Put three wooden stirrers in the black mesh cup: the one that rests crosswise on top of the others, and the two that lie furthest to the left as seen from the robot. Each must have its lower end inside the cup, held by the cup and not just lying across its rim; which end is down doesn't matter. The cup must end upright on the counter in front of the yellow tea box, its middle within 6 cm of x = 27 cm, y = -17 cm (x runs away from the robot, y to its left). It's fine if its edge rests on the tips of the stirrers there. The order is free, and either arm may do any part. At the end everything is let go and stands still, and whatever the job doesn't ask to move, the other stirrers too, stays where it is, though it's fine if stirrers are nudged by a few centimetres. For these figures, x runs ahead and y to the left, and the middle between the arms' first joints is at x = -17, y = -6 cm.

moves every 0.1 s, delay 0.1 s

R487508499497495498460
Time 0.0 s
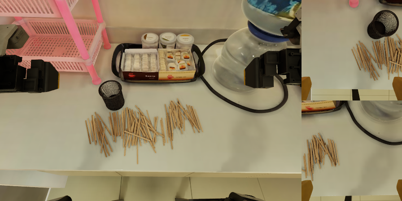C558 R569564305500587549600501497094 L433567302503590544600497501094

R474516497495491497460
R468520496494489497460
R468520495494489496465
R468518496495489495477
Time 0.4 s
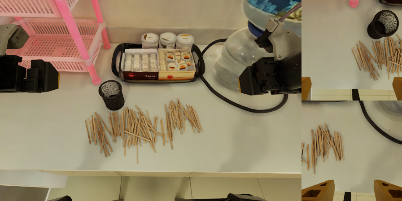C558 R561570304497591542600499509035 L433567302503590544600497501094

R469517496496490495494
R469518496496490495500
R469520497495490495500
R470520497495490495500
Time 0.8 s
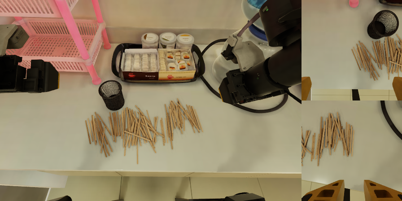C558 R549576302495593535597496524020 L433567302503590544600497501094

R469522499494490495500
R468524498493489495500
R469523499493490495500
R468523498493489495500
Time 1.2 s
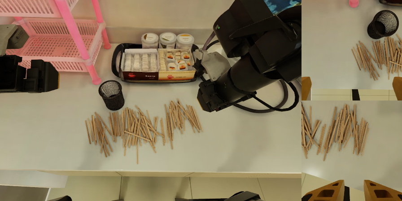C558 R538583301495596527592493539020 L433567302503590544600497501094

R466523498494489495500
R467523498494489495500
R467524498494489495500
R467524498493489495500
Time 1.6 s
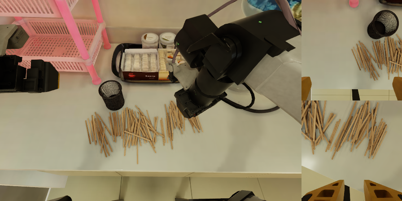C558 R526590300497598519585492552020 L433567302503590544600497501094

R468522498494489496500
R466521499494488496500
R463518500495487497500
R463516501495487497500
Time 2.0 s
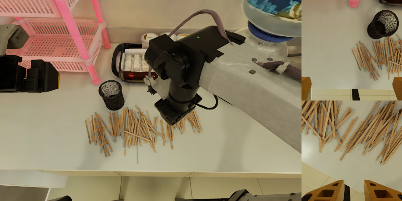C558 R516599298502600509577493563020 L433567302503590544600497501094

R461516501495486498500
R460517500495486498500
R462517499495486498500
R462518498494485498500
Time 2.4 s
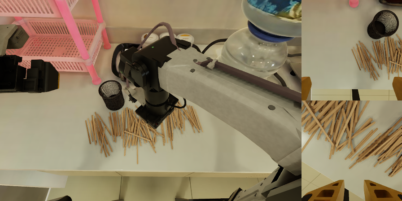C558 R504607298506600503567493574020 L433567302503590544600497501094

R460518499494485498500
R462518498493486499500
R464522498493485498500
R467522499493486498500
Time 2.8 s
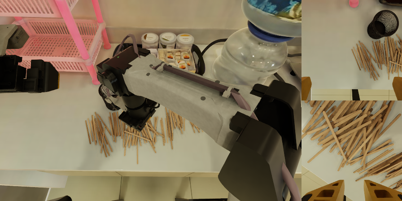C558 R493614298511599499556495583020 L433567302503590544600497501094

R470521499494487498500
R479514498496490499500
R483512499497491500500
R485510501497492500500
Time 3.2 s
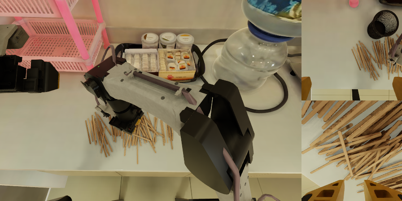C558 R486621298515599495546498589020 L433567302503590544600497501094

R486512501497493499500
R488513500497493499500
R489510500498494499500
R490508500498494500500
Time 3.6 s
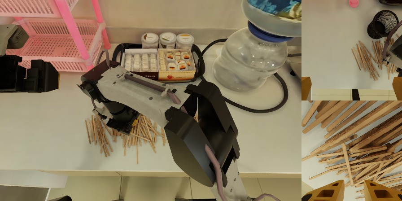C558 R483625298517598493542499591020 L433567302503590544600497501094

R490507501499495500500
R491508500499495499500
R490509500499495499500
R492506500499496500500
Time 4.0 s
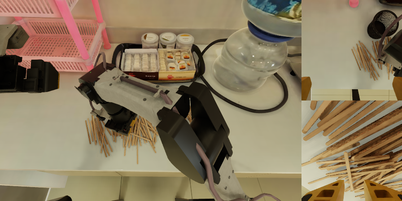C558 R481627298518598493539500592020 L433567302503590544600497501094

R494504500499497500500
R495501500
R495501500
R496501500
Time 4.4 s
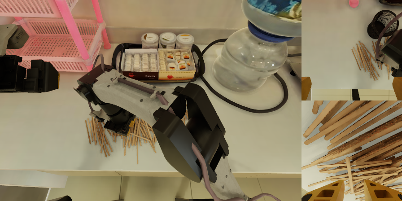C558 R480628298518598493538500593020 L433567302503590544600497501094

R496502500
R497502499
R497501499
R497501499
R497501499
R497501499
R497501499
R498501499
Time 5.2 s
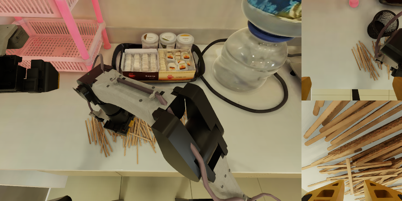C558 R480628298518598493537500593020 L433567302503590544600497501094

hold
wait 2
R499502498500498500500
R500504496
R500505496500497500500
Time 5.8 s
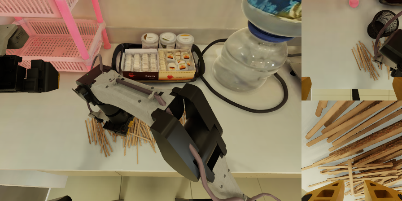C558 R480628298519598493536500593020 L433567302503590544600497501094

R502508495
R504510495
R504508496499498499500
R504507497
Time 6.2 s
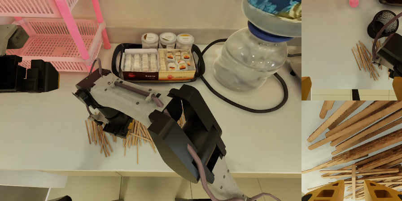C558 R479630297519598493533501594020 L433567302503590544600497501094

R503508498
R503508497
R504509497
R504511497
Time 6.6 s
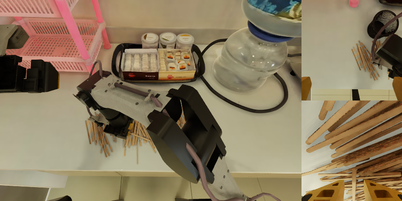C558 R479632297519598493532501595020 L433567302503590544600497501094

R504510497
R504511497
R504512497
R505512497
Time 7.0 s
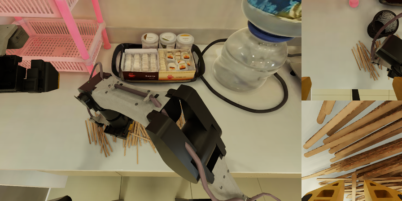C558 R479633297518598493532501595020 L433567302503590544600497501094

R505513496
R505514497
R505514497
R500500500500500500500
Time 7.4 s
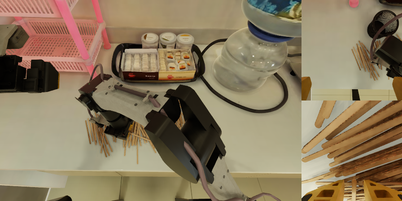C558 R479635297517598494532500595020 L433567302503590544600497501094

R500500500
hold
hold
R499501501500500500495
R499501501500500500495
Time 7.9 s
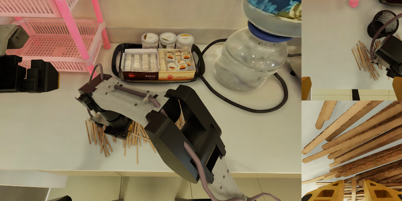C558 R478635297517598494532500595019 L433567302503590544600497501094

R500501500500500500494
R500500500500500500494
R500500500500500500495
R500500500500500501495
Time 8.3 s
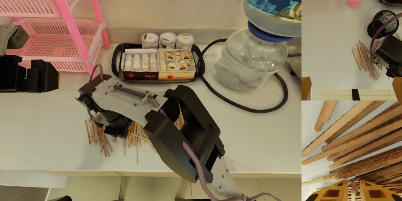C558 R478635298517598494532500595011 L433567302503590544600497501094

R500500500501500501495
R500500500501500500495
hold
hold
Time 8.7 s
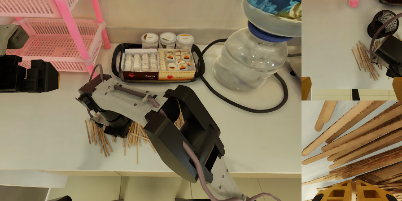C558 R478635298517598494532500595003 L433567302503590544600497501094

hold
R501486501500500500507
R501472500
R496460509504503509500
R491456519508506517500
R491449522509509522500
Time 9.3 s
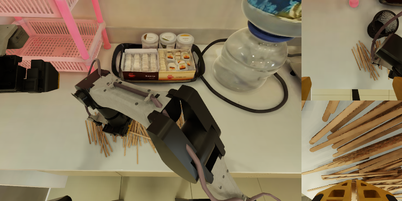C558 R478630298516598494532500595003 L433567302503590544600497501094

R494442524509510524500
R496444523509511525500
R496450521508511524500
R496454521507511523500
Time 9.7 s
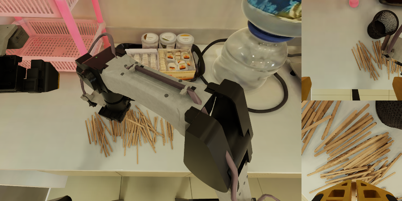C558 R473614307492599507539497592003 L433567302503590544600497501094

R496455523507511523500
R496456526508511523500
R496455526508511522500
R496455526509511522500
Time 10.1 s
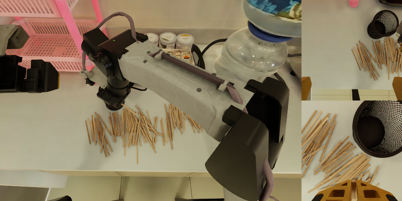C558 R470603317470593521548496587003 L433567302503590544600497501094

R496455527509511522500
R501467516505508516500
R506479504501505509500
R507487497499503505500
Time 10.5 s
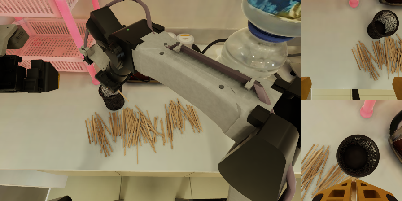C558 R467593326456584533556497583003 L433567302503590544600497501094

R505489497499502504500
R505487498500502505500
R505487498500502505500
R505487498500502504500
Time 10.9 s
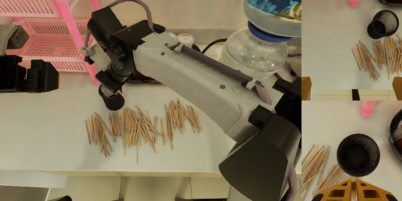C558 R467594326456584533557498582003 L433567302503590544600497501094

R506486498500502504500
R505485498500502504500
R505485498500502504500
R505485498500502504500
R505485498500502504500
R505485498500501504500
R505487499500501504500
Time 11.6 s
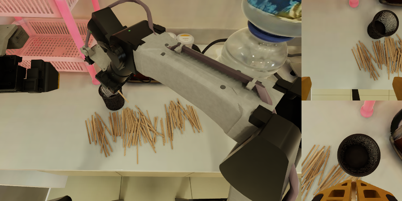C558 R467593325455583533557499582003 L433567302503590544600497501094

R505491499
R504496499
R503498499
R503498499
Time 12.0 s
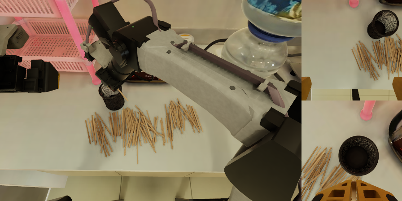C558 R467590325453582533557500582003 L433567302503590544600497501094

R503498499
R504498500
R504498500
R503499500
R503499499
R503499499
R503499499
R502498499
R502498499
R496493507505504506500
R489487515509506513500
R486484519512509516500
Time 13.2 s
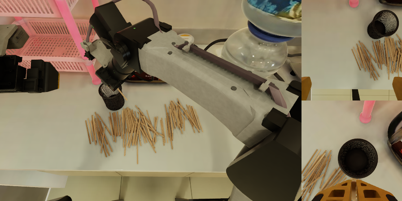C558 R466589327450578536559500581003 L433567302503590544600497501094

R487485518511510516500
R488492516511511514500
R489497515510511513500
R494512510508509510500
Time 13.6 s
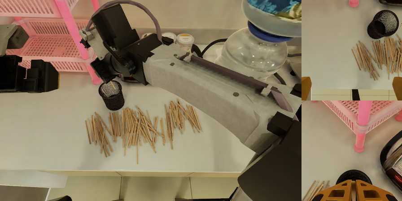C558 R460584335438559552565501576003 L433567302503590544600497501094

R496523504506507507500
R501536499503506503500
R503538497501505501500
R503532497500503500500
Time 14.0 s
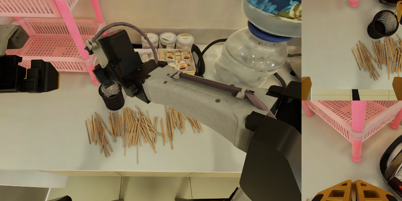C558 R459591337436548560569502572003 L433567302503590544600497501094

R502528498
R500527498500502499500
R500530499
R500528499499502498500
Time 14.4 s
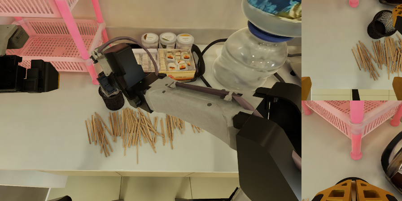C558 R459596337436545562570502571003 L433567302503590544600497501094

R500530499499502497500
R499531499498502497500
R499532499498502496500
R499529499498501496500
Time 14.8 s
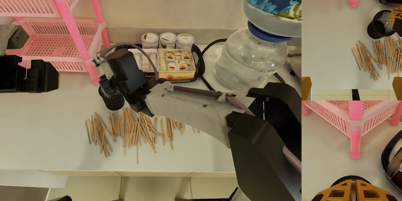C558 R460599337436544563571502571003 L433567302503590544600497501094

R499528498498501497500
R499527499498501497500
R499529499498501496500
R499527498497501496500
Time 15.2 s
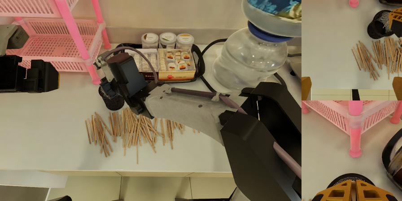C558 R460601337436544563571502570003 L433567302503590544600497501094

R499524498498501497500
R499521499498501497540
R499520499498501497540
R499520499498501497540
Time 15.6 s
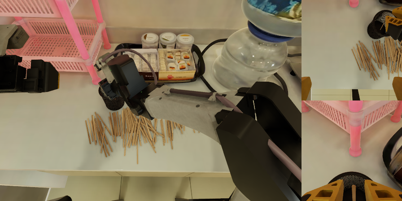C558 R460603337436544563571502570032 L433567302503590544600497501094

R499520499498501497540
R499520498498501497540
R499521498498501497521
R499520499498501496506
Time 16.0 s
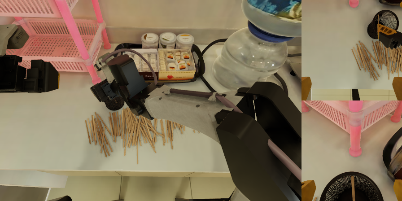C558 R460603336436544563571502570090 L433567302503590544600497501094

R499520499498501496500
R498519499498501497500
R499519499498501497500
R499520499498501497500
R499520499498501497500
R499520499498501496500
R499520499498501497500
R499520499498501497500
R499520499498501496500
R499520499498501497500
R499519499498501497500
R499520499498501497500
R499520499498501497500
R499520499498501496500
R499520499498501497500
R499520499498501497500
R499520499498501496500
R499520499498501497500
R499520499498501497500
R499520499498501497500
R499520499498501496500
R499520499498501496500
R499517498498501497500
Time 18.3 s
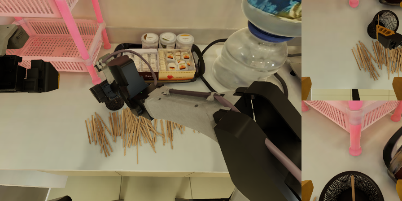C558 R460604337436545563571502570093 L433567302503590544600497501094

R499513498498501498500
R499512499
R500512499
R500512499
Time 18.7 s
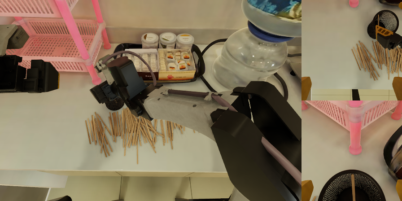C558 R460605336437545563571502570093 L433567302503590544600497501094

R499512499
R499520498
R498527496
R499536495499501497500
R500542495498501496500
R501541497498501496500
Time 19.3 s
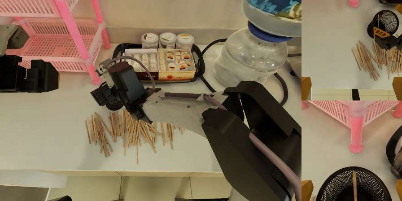C558 R459609336436544563571502570093 L433567302503590544600497501094

R502537497498501497500
R502532497
R502529497
R501523498499501497500
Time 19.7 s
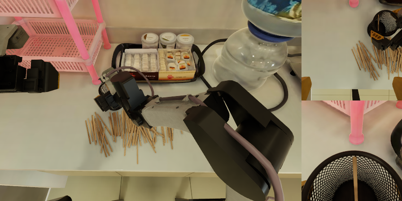C558 R459617335437545563571502570093 L433567302503590544600497501094

R501517498498501497500
R501512499
R500511498
R500511498499500498495
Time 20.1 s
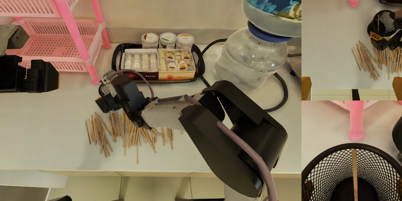C558 R459620335437546563571502570093 L433567302503590544600497501094

R500510498499500498495
R500511498499500498492
R500511498499500498492
R500511498499500498492
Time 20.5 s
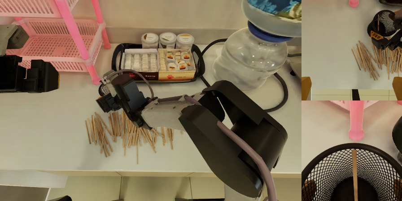C558 R459620335437546563571502570086 L433567302503590544600497501094

R500510498499500498492
R500511498499500498495
R500510498499500498495
R502500497499501498506
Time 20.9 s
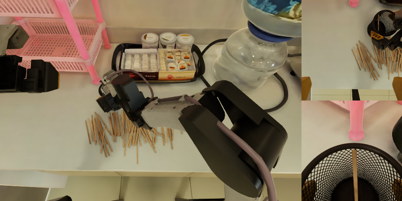C558 R459620335437546563571502570085 L433567302503590544600497501094

R503490496
R504474494
R505459494
R502460498
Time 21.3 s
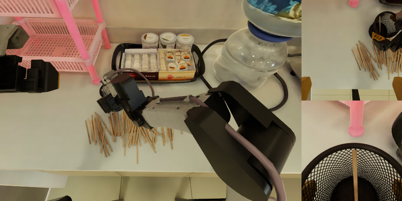C558 R461619333439551561572502570085 L433567302503590544600497501094

R497462503505500504500
R495467505506500505500
R495471505505500504500
R495472505505500504500
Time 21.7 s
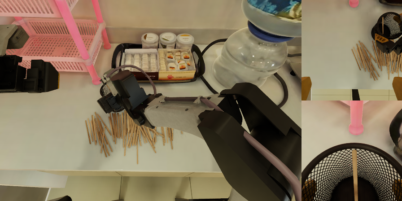C558 R462617332440552560571502570085 L433567302503590544600497501094

R495471505505500504500
R495471505505500504500
R495472505505500504500
R495471505505500504500
R495471505505500504500
R495471505505500504500
R495471505505500504500
R495471505505500504500
R495473505505500504500
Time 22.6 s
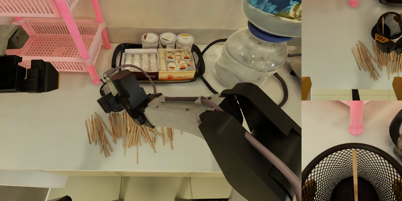C558 R462615332440552561571502570085 L433567302503590544600497501094

R496481503504500503500
R498493501
hold
hold
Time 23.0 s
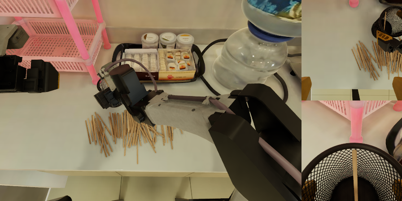C558 R461610333438548562571502570085 L433567302503590544600497501094

hold
hold
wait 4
R515502505500503500500
R529503510500506500500
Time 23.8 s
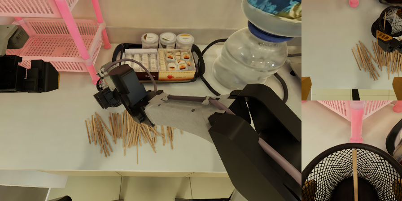C558 R461609333438547563572501570085 L433567302503590544600497501094

R540505512499508499500
R550507514498510498500
R552507514498510499500
R549507512499509499500
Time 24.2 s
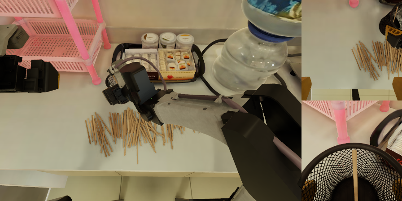C558 R471608337442546567576501564085 L433567302503590544600497501094

R549508510498509499500
R549509508498509499500
R548508506498509499500
R548508505498509499500
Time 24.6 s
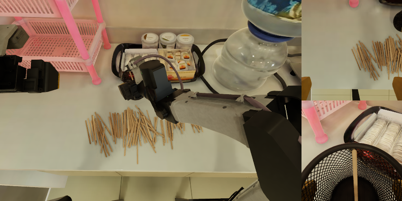C558 R485608342450546574583501556085 L433567302503590544600497501094

R549509503498509499500
R548510502498509499500
R546512500497508499500 L503514504496497497466
R544515499497507499500 L507528508492495495466
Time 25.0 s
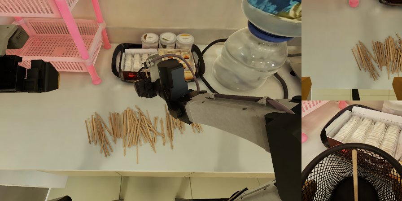C558 R499608345458545579588501547085 L433567302503590543600496501085

R542516498498507499500 L509539511489493493484
R537520497497505499500 L510543513488491492500
R531523495497503499500 L510542512489490492500
R527524494497501500500 L511541511489490492500
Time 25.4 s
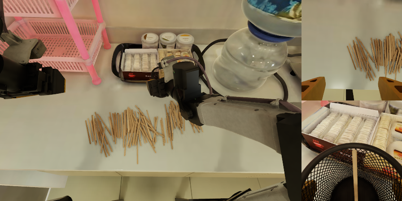C558 R512610346465545583592500539085 L435579306506594534599491507061

R520525493496500500500 L512541511488490491500
R515528493495499499500 L513542512488489491500
R511530493495498499500 L514541512488490491500
R509534492494498499500 L515541511488490490500
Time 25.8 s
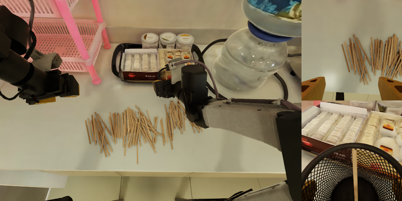C558 R517612347467542584593500537085 L437592310510597522597486518061

R507539491493498499500 L515541511489490490500
R506539490492498499500 L515541510489490490500
R505534491492499499500 L515542508489491490500
R506528491493499499500 L514540507490492491500
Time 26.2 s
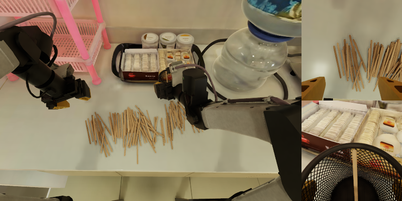C558 R518616347466542584593500537085 L440606314516598512594481529061

R505524492494499499500 L513537505492493492500
R505524492493499499500 L512526503494495494500
R505525491493499499500 L510522501496496495500
R505525492493499499500 L508520501497498496500
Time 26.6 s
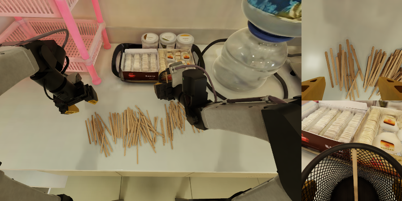C558 R518616347466542584593500537085 L442616316521598506591478536061

R505525492493499499500 L507520499497498497500
R505525492493499499500 L507519498497499497500
R505524492493499499500 L507515498497499498500
R505525492493499499500 L506514499497499498500
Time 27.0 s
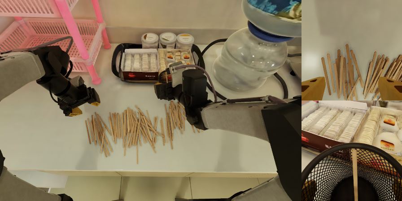C558 R518616347466542584593500537085 L443621317522597506590478538061

R505521492494499499500 L506514499498499498500
R504517493495499499500 L505514499498499498500
R504517493495500499500 L506514498497499497500
R504516493495500499500 L506511498497499497500
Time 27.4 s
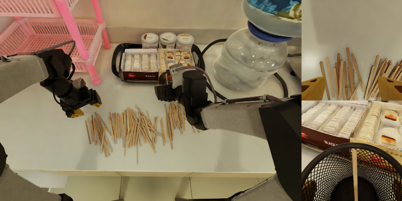C558 R518618346466544583593500538085 L443624317522597505590478538061

R504516494495500499500 L506508498498499498500
R504516494496500499500 L505505498
R504516494496500499500 L505504498
R504516493495500499500 L505504498
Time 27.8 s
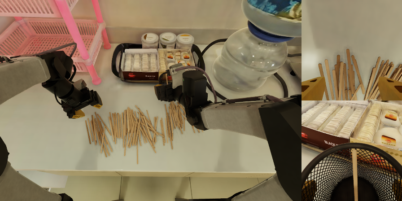C558 R519618346466544583593500538085 L443626317523597504589478539061

R504516494495500499500 L505504499
R504516494496500499500 L505503499
R504515494496500499500 L505503499
R504516494495500499500 L505503499
R504516494495500499500 L505503499
R504515494496500499500 L505503499
R504515494496500499500 L504503499
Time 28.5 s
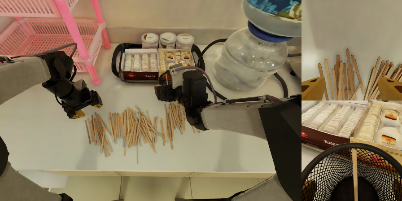C558 R519618346466544583593500538085 L443626317523597504589477539061

R504516494496500499500 L502503499
R504516494495500499500 L501502499
R504516494495500499500
R504515494496500499500
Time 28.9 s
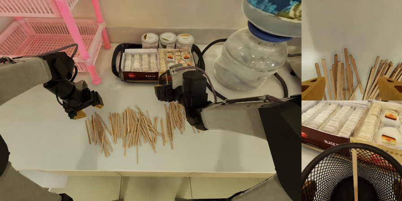C558 R519618346466544583593500538085 L444626316524597504589477539061

R504515494496500499500
R504516494495500499500
R504516494495500499500
R504515494496500499500
R504515494496500499500
R504516494495500499500
R504516494495500499500
R504515494496500499500
R504515494496500499500
R504516494495500499500
R504518492495500499500
R505520491496500499500
R505521491496500499500
R504524491495500499500
R504527491494500499500
R504528491493500499500
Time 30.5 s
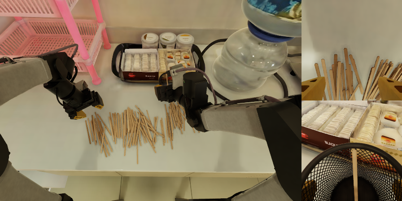C558 R519618346466541584593500538085 L444626316524597504589477539061

R505531490493500498500
R505534490492500498500
R505534489492500498500
R505536489491500498500
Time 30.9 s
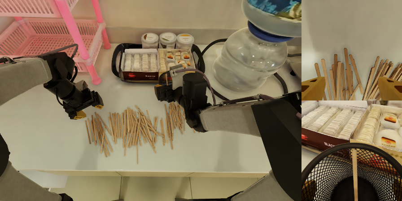C558 R518619347465540585593500538085 L444626316524597504589477539061

R500500500500500500500
hold
hold
hold
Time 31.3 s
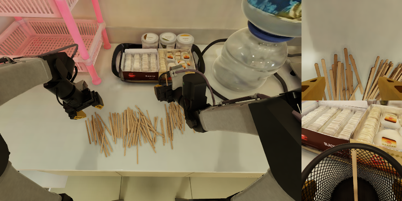C558 R518619347465539585593500538085 L444626316524597504589477539061

R501501500499500500514
R501501500500500500509
R500500500500500500506
hold
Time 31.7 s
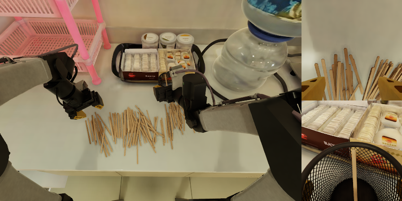C558 R518619347465540585593500538093 L444626316524597504589477539061

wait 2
R505490489
R509480478
R514472469
R517470467
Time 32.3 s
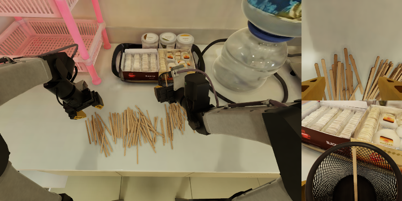C558 R520615343465540585593500538093 L444626316524597504589477539061

R528475469
R536478471
R538481475
R533483477
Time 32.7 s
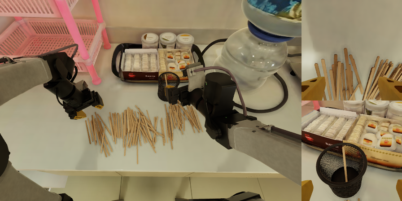C558 R530603334468539586594500535093 L444626316524597504589477539061

R527488480499496500500
R525490480499495500500
R525490481499495501500
R523489482499495501500
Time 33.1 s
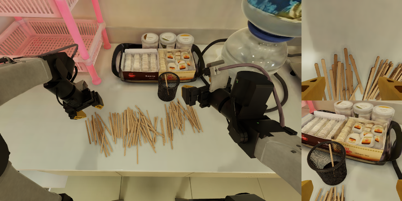C558 R542597329469539587594500534093 L444626316524597504589477539061

R512491487500495501500
R508489491501494501500
R508488493501495501500
R510486494502496501500
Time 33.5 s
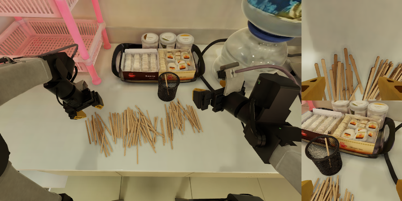C558 R549595324468541585594501535093 L444626316524597504589477539061

R508485495503496500500
R506487496502496500500
R505489497502497500500
R504489498502497501500
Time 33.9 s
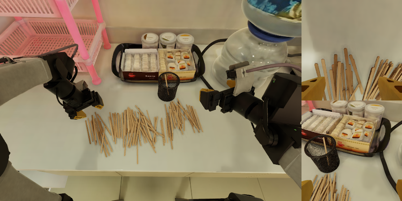C558 R553592322467541585593501535093 L444626316524597504589477539061

R504490497501497501500
R505490497
R504491498
R501492499502498501500
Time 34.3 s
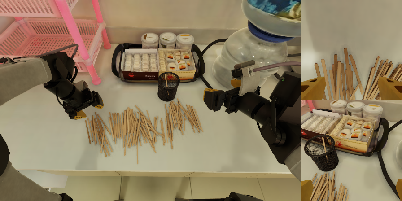C558 R555591321467541585593501536093 L444626316524597504589477539061

R499494500
R498495500
R499496500
R499496500
R499496500
R499496500
R499496500
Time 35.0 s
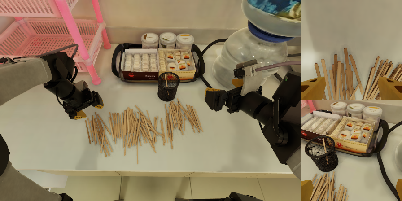C558 R555590321466540585593501537093 L444626316524597504589477539061

R499497500
R500497500
R500499500
hold
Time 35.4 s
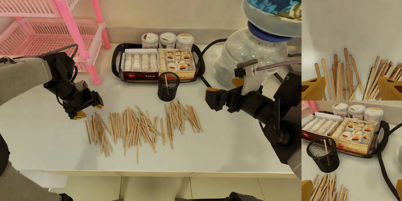C558 R555589321465539585593501537093 L444626316524597504589477539061

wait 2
L501503499
L502505498
L503506497
L504506497
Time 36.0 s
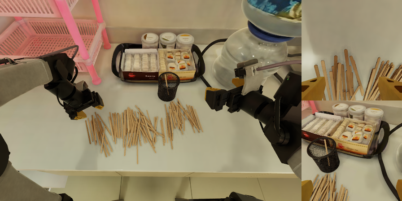C558 R555589321465539585593501538093 L444627316524597504589477539061

L504507497
L504506497
L503507497
L502507499
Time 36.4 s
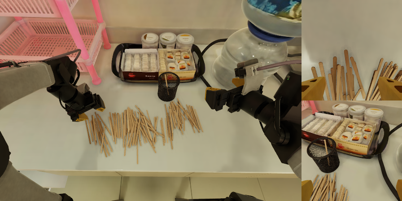C558 R555589321465539585593501538093 L445630315524597504589477539061

L502506499
L502507499
L502508499
L502508498
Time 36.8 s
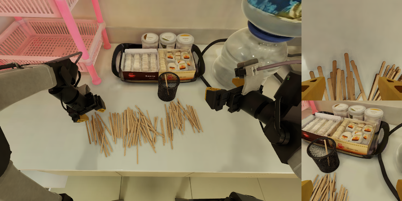C558 R555589321465539585593501538093 L445632316524597504589476539061

L502508498
L502508499
L502508499
L502508498
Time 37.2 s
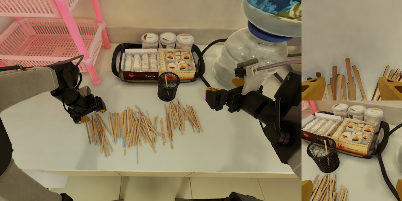C558 R555589321465539585593501538093 L445634316524597504589476539061

L501508498
L501509498
L500500500500500500500
hold
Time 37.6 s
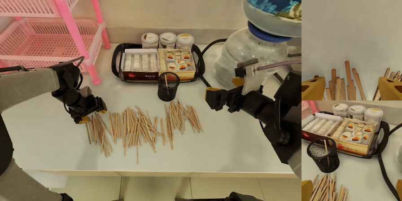C558 R555589321465539585593501538093 L445635316524597505589476539061

L500499500
hold
L500498500
L500498500
L497500499
L495502498
L489503495
L485503493
L480504490
L476504488
L475504487499500504500
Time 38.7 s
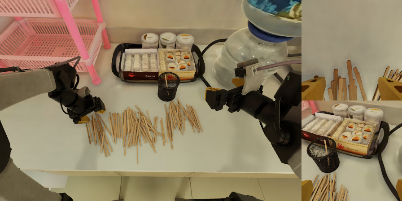C558 R555589321465539585593501538093 L444634316528596506588471538060

L478503488498500505500
L482489489493501508500
L484475489488501512500
L481477492489502514463
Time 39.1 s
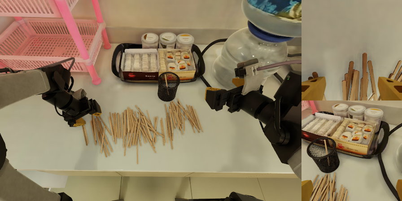C558 R555589321465539585593501538093 L441633311527596499588475540060

L479485500495502513463
L482496493494503511483
L486499495496502509500
L486497498497502508500
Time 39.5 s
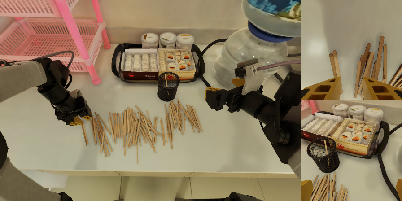C558 R555589321465539585593501538093 L437630308519598490590487541023

L487496497497502507500
L488497496497502507500
L488496497498502507500
L488496496497502506500
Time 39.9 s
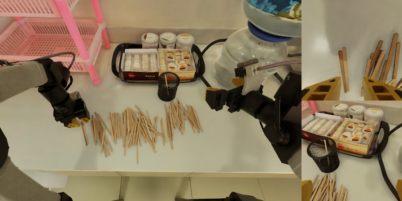C558 R555589321465539585593501538093 L435630306515598486591492541023

L488497494496502506500
L489497497497503506500
L490497500499502505500
L492496501500502504500
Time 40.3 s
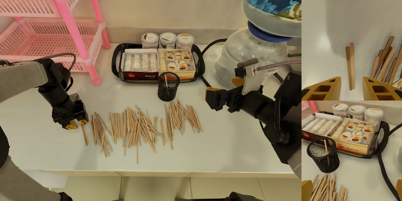C558 R555589321465539585593501538093 L434631303512598482592496540023

L493496502500502503500
L493496502500502503500
L493496502500501503500
L494496502500501503500
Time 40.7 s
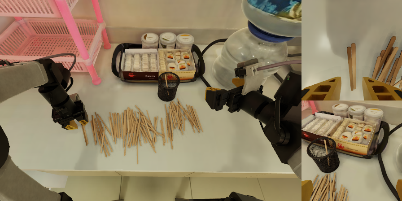C558 R555589321465539585593501538093 L434631303512598482592496539023

L494496502500501503500
L494496502500501503500
L494496502500501503500
L494496502500501503500
L494496503501501503500
L495496503
L497497502
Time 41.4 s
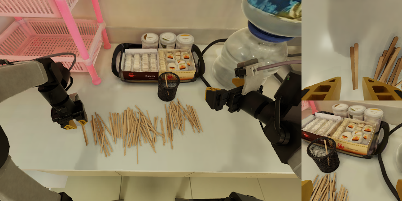C558 R555589321465539585593501538093 L433630303510598481592498539023

L498498502
L498498502
L499498502
L499498502
L499498502
L499498502
L499498502
L499498502
L499498501
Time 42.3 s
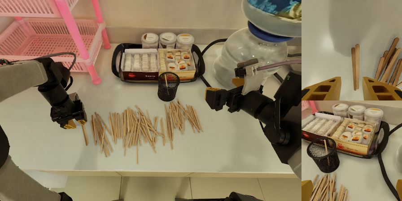C558 R555589321465539585593501538093 L433630304509598481592499538023

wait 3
L501502501500499500500
L502505502499498500500
L502505502
L502508502
L502509502499497500500
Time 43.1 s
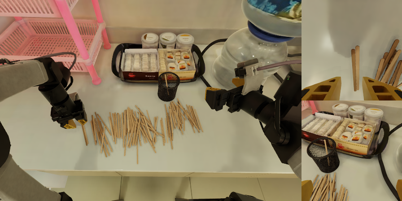C558 R555589321465539585593501538093 L432631304509598481592499538023

L502509502499497500500
L501510502500497500500
L501511501
L502510500
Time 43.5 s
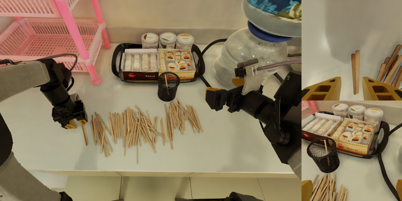C558 R555589321465539585593501538093 L432632305509598481592499539023

L503512496498498499500
L503514495497498499500
L503513494497498499500
L503514493498498499500
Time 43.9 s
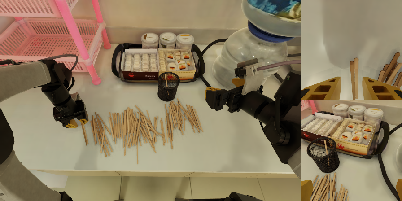C558 R555589321465539585593501538093 L432634306509598482592499539023

L503515493498498499500
L504514492497498499500
L504515491497498499500
L504516491497498499500
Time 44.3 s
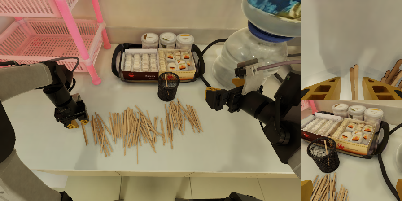C558 R555589321465539585593501538093 L432636306508598482592499539023

L504515491497498499500
L504515491497498499500
L500500500500500500500
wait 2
L500501502
L501501502501500500495
L501501502501500500495
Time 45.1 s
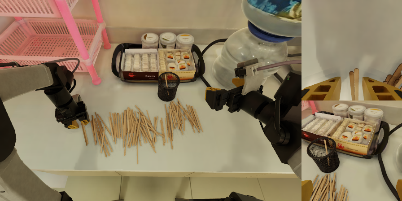C558 R555589321465539585593501538093 L432637306508598483592499539022

L501501501500500500494
L500501500500500500494
L500501501501500500494
L500501501501500500495
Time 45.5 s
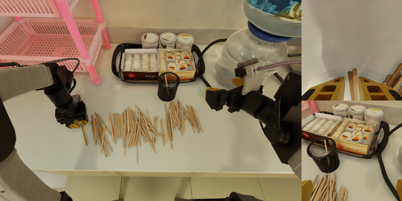C558 R555589321465539585593501538093 L432637306508598483592499539013

L501501500500500500495
L501501500500500500495
L501501501500500500495
L500501501500500500495
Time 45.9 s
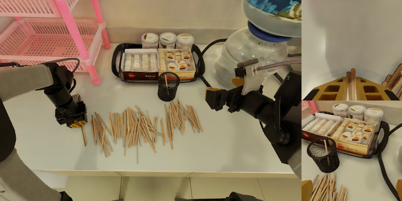C558 R555589321465539585593501538093 L432637306508598483592499539008

L500501501501500500495
L500487501501500500507
L501473500
L514463507507505502500
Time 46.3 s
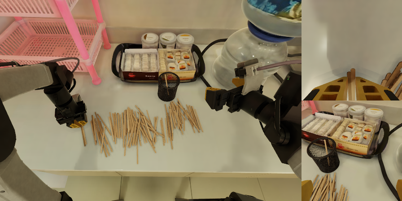C558 R555589321465539585593501538093 L432635306509598481592499539008

L526458516515509505500
L536454518519512506500
L539453518519512506500
L538455517519511505500
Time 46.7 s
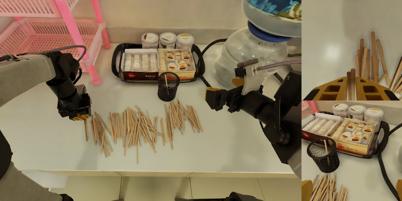C558 R555589321465539585593501538093 L440624310503600492596499527008

L538457517519511505500
L541459516518510504500
L543459518519510503500
L541464518518508502500
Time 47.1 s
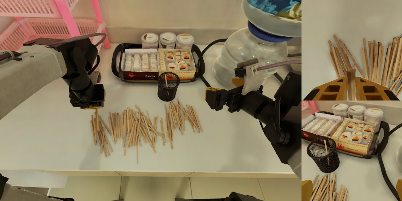C558 R555589321465539585593501538093 L454612315499600509599500511008

L538468517516506501500
L532472514514505500500
L521478510511502500500
L518481509510501500500
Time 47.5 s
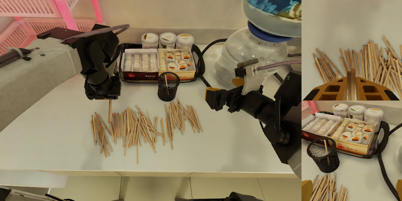C558 R555589321465539585593501538093 L467604320499597523600501500008

L517482509509501499500
L518481509509502499500
L516484508508501499500
L513487507507501499500
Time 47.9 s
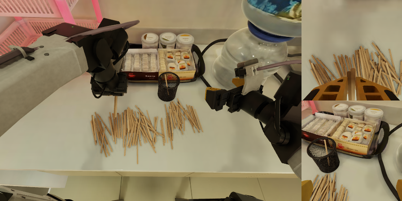C558 R555589321465539585593501538093 L472601322499596529600502497008

L511489506506500499500
L510490505506500499500
L511490505505500499500
L511490505505501499500
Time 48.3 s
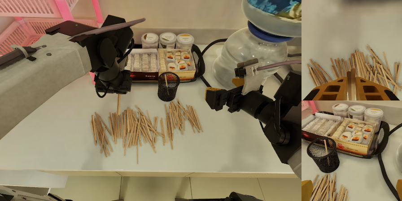C558 R555589321465539585593501538093 L475599323500594533600502495008

L510491506505500499500
L507495504504500499500
L505496503503499499500
L504497502
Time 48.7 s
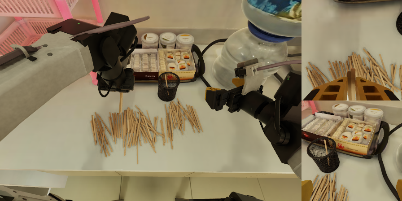C558 R555589321465539585593501538093 L477597324500593536600502493008

L504497502
L504497502
L504497502
L504497502
L504497502
L503497502
L502498502
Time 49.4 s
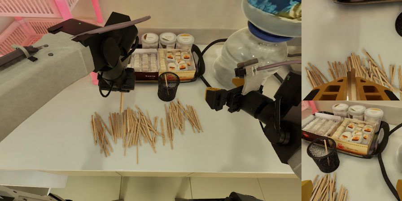C558 R555589321465539585593501538093 L477597324501593536600502494008

hold
hold
hold
hold
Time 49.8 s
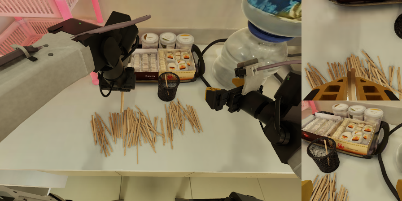C558 R555589321465539585593501538093 L478597324501593537600502494008

L513495507505504499500
L526491514509508498500
L530490515510510499500
L531492515510511500500
L531494517510512501500
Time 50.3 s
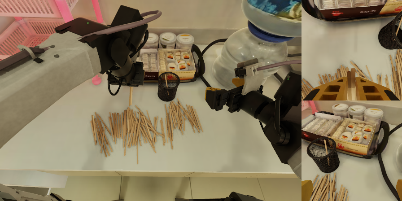C558 R555589321465539585593501538093 L486592329507588548599498488008

L528495515509511501500
L529495515510512501500
L531494517511512500500
L527496514510511501500
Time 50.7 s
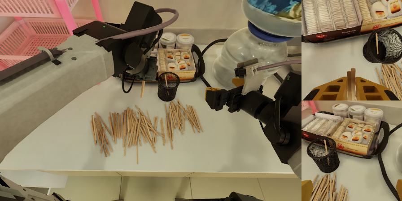C558 R555589321465539585593501538093 L497589335516580558597498477008

L527497514510512501500
L530497516511513500500
L525500513508512501500
L527503512508513500500
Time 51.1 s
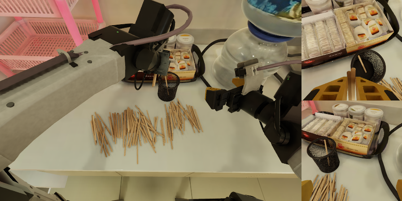C558 R555589321465539585593501538093 L507585341525569568594498467008

L532499515510515498500
L527501510508514498500
L525512506505514499500
L525518506506515499500
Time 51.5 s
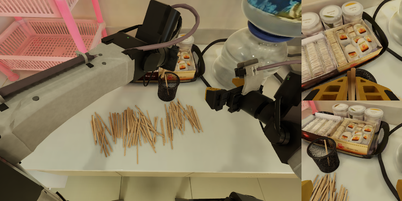C558 R555589321465539585593501538093 L516581348534558574591499458008

L519536501504514500500
L512557494500512502500
L505570490497510504500
L502571489497509504500
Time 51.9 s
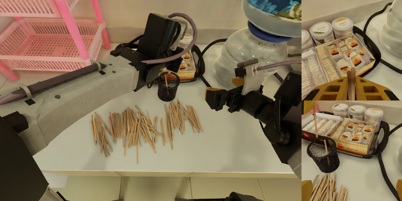C558 R555589321465539585593501538093 L521585351544546577587500451008

L500555489496508504500
L498549490496507504500
L498545491497506503500
L497545491497505503500
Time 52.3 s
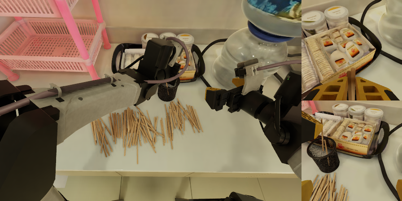C558 R555589321465539585593501538093 L522596350548544576585500447008

L497546491495505504500
L496541492495505504500
L497535492496504504500
L497530492496504504500
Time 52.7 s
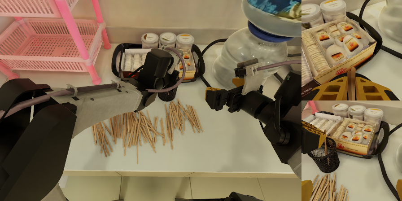C558 R555589321465539585593501538093 L522604349549544575584500446008

L496526492495504504500
L496523493496503504516
L497521492496504503516
L496521493496503503509
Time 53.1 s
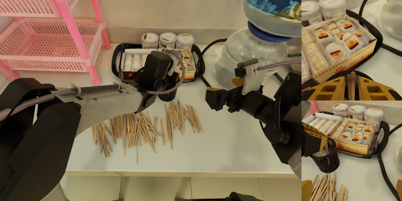C558 R555589321465539585593501538093 L522605349549545575584500445018

L496521493496503503500
L496522493496503503500
L496521493496503503500
L496522492496503504500
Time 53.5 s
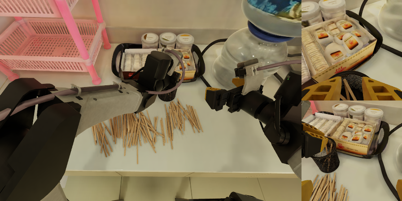C558 R555589321465539585593501538093 L523605349549544575584500445023

L496522492496503504500
L490507486496503504500
L485492479496503504500
L477477467496503503500
L474455461501503500500
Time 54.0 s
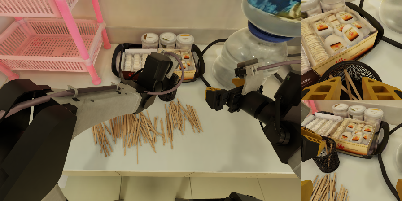C558 R555589321465539585593501538093 L520607346547550573584501445023

L471450455502503499500
L469457452501503500500
L478480466499503501500
L488496481499503501500
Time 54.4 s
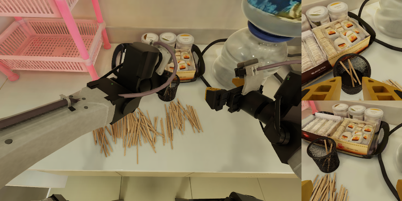C558 R555589321465539585593501538093 L512588334548547574584500445023

L495512490497503502500
L495517491496503503500
L496515492497503503500
L496514492497503503500
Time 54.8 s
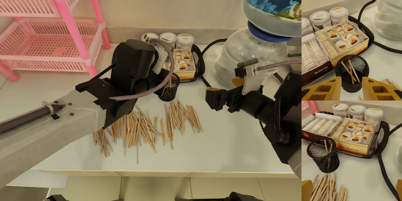C558 R555589321465539585593501538093 L511585332549545575584500445023

L496514492497503503500
L496514492497503503500
L496514492497503503500
L495514492497503503500
L497510493498503502500
L499503495
L499500497
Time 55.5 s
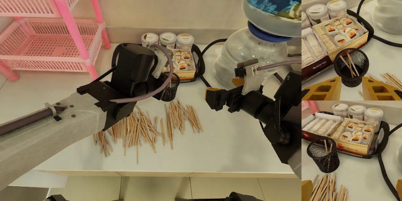C558 R555589321465539585593501538093 L510589330549548573583501444023

L498500497
L498500497
L498499497
L498498498
L498498498
L498498498
L498498498
L498498498
L498499498
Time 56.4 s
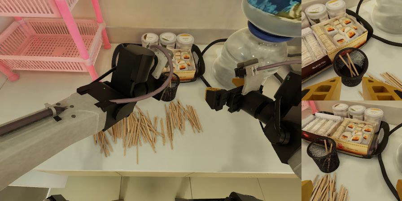C558 R555589321465539585593501538093 L510589330549549572582501443023

L498499499
hold
L498501500
L498500501
L498500501
L498500501
L498500501
L498500501
L498500501
L498500501
L498500501
hold
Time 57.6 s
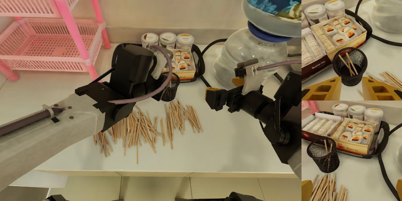C558 R555589321465539585593501538093 L510589330550548572582501443023

hold
hold
hold
hold
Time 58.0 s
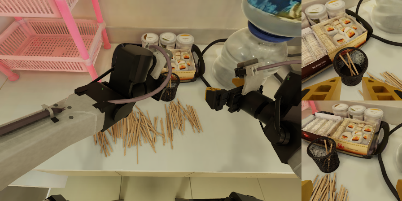C558 R555589321465539585593501538093 L510589330550548572582501443023

done
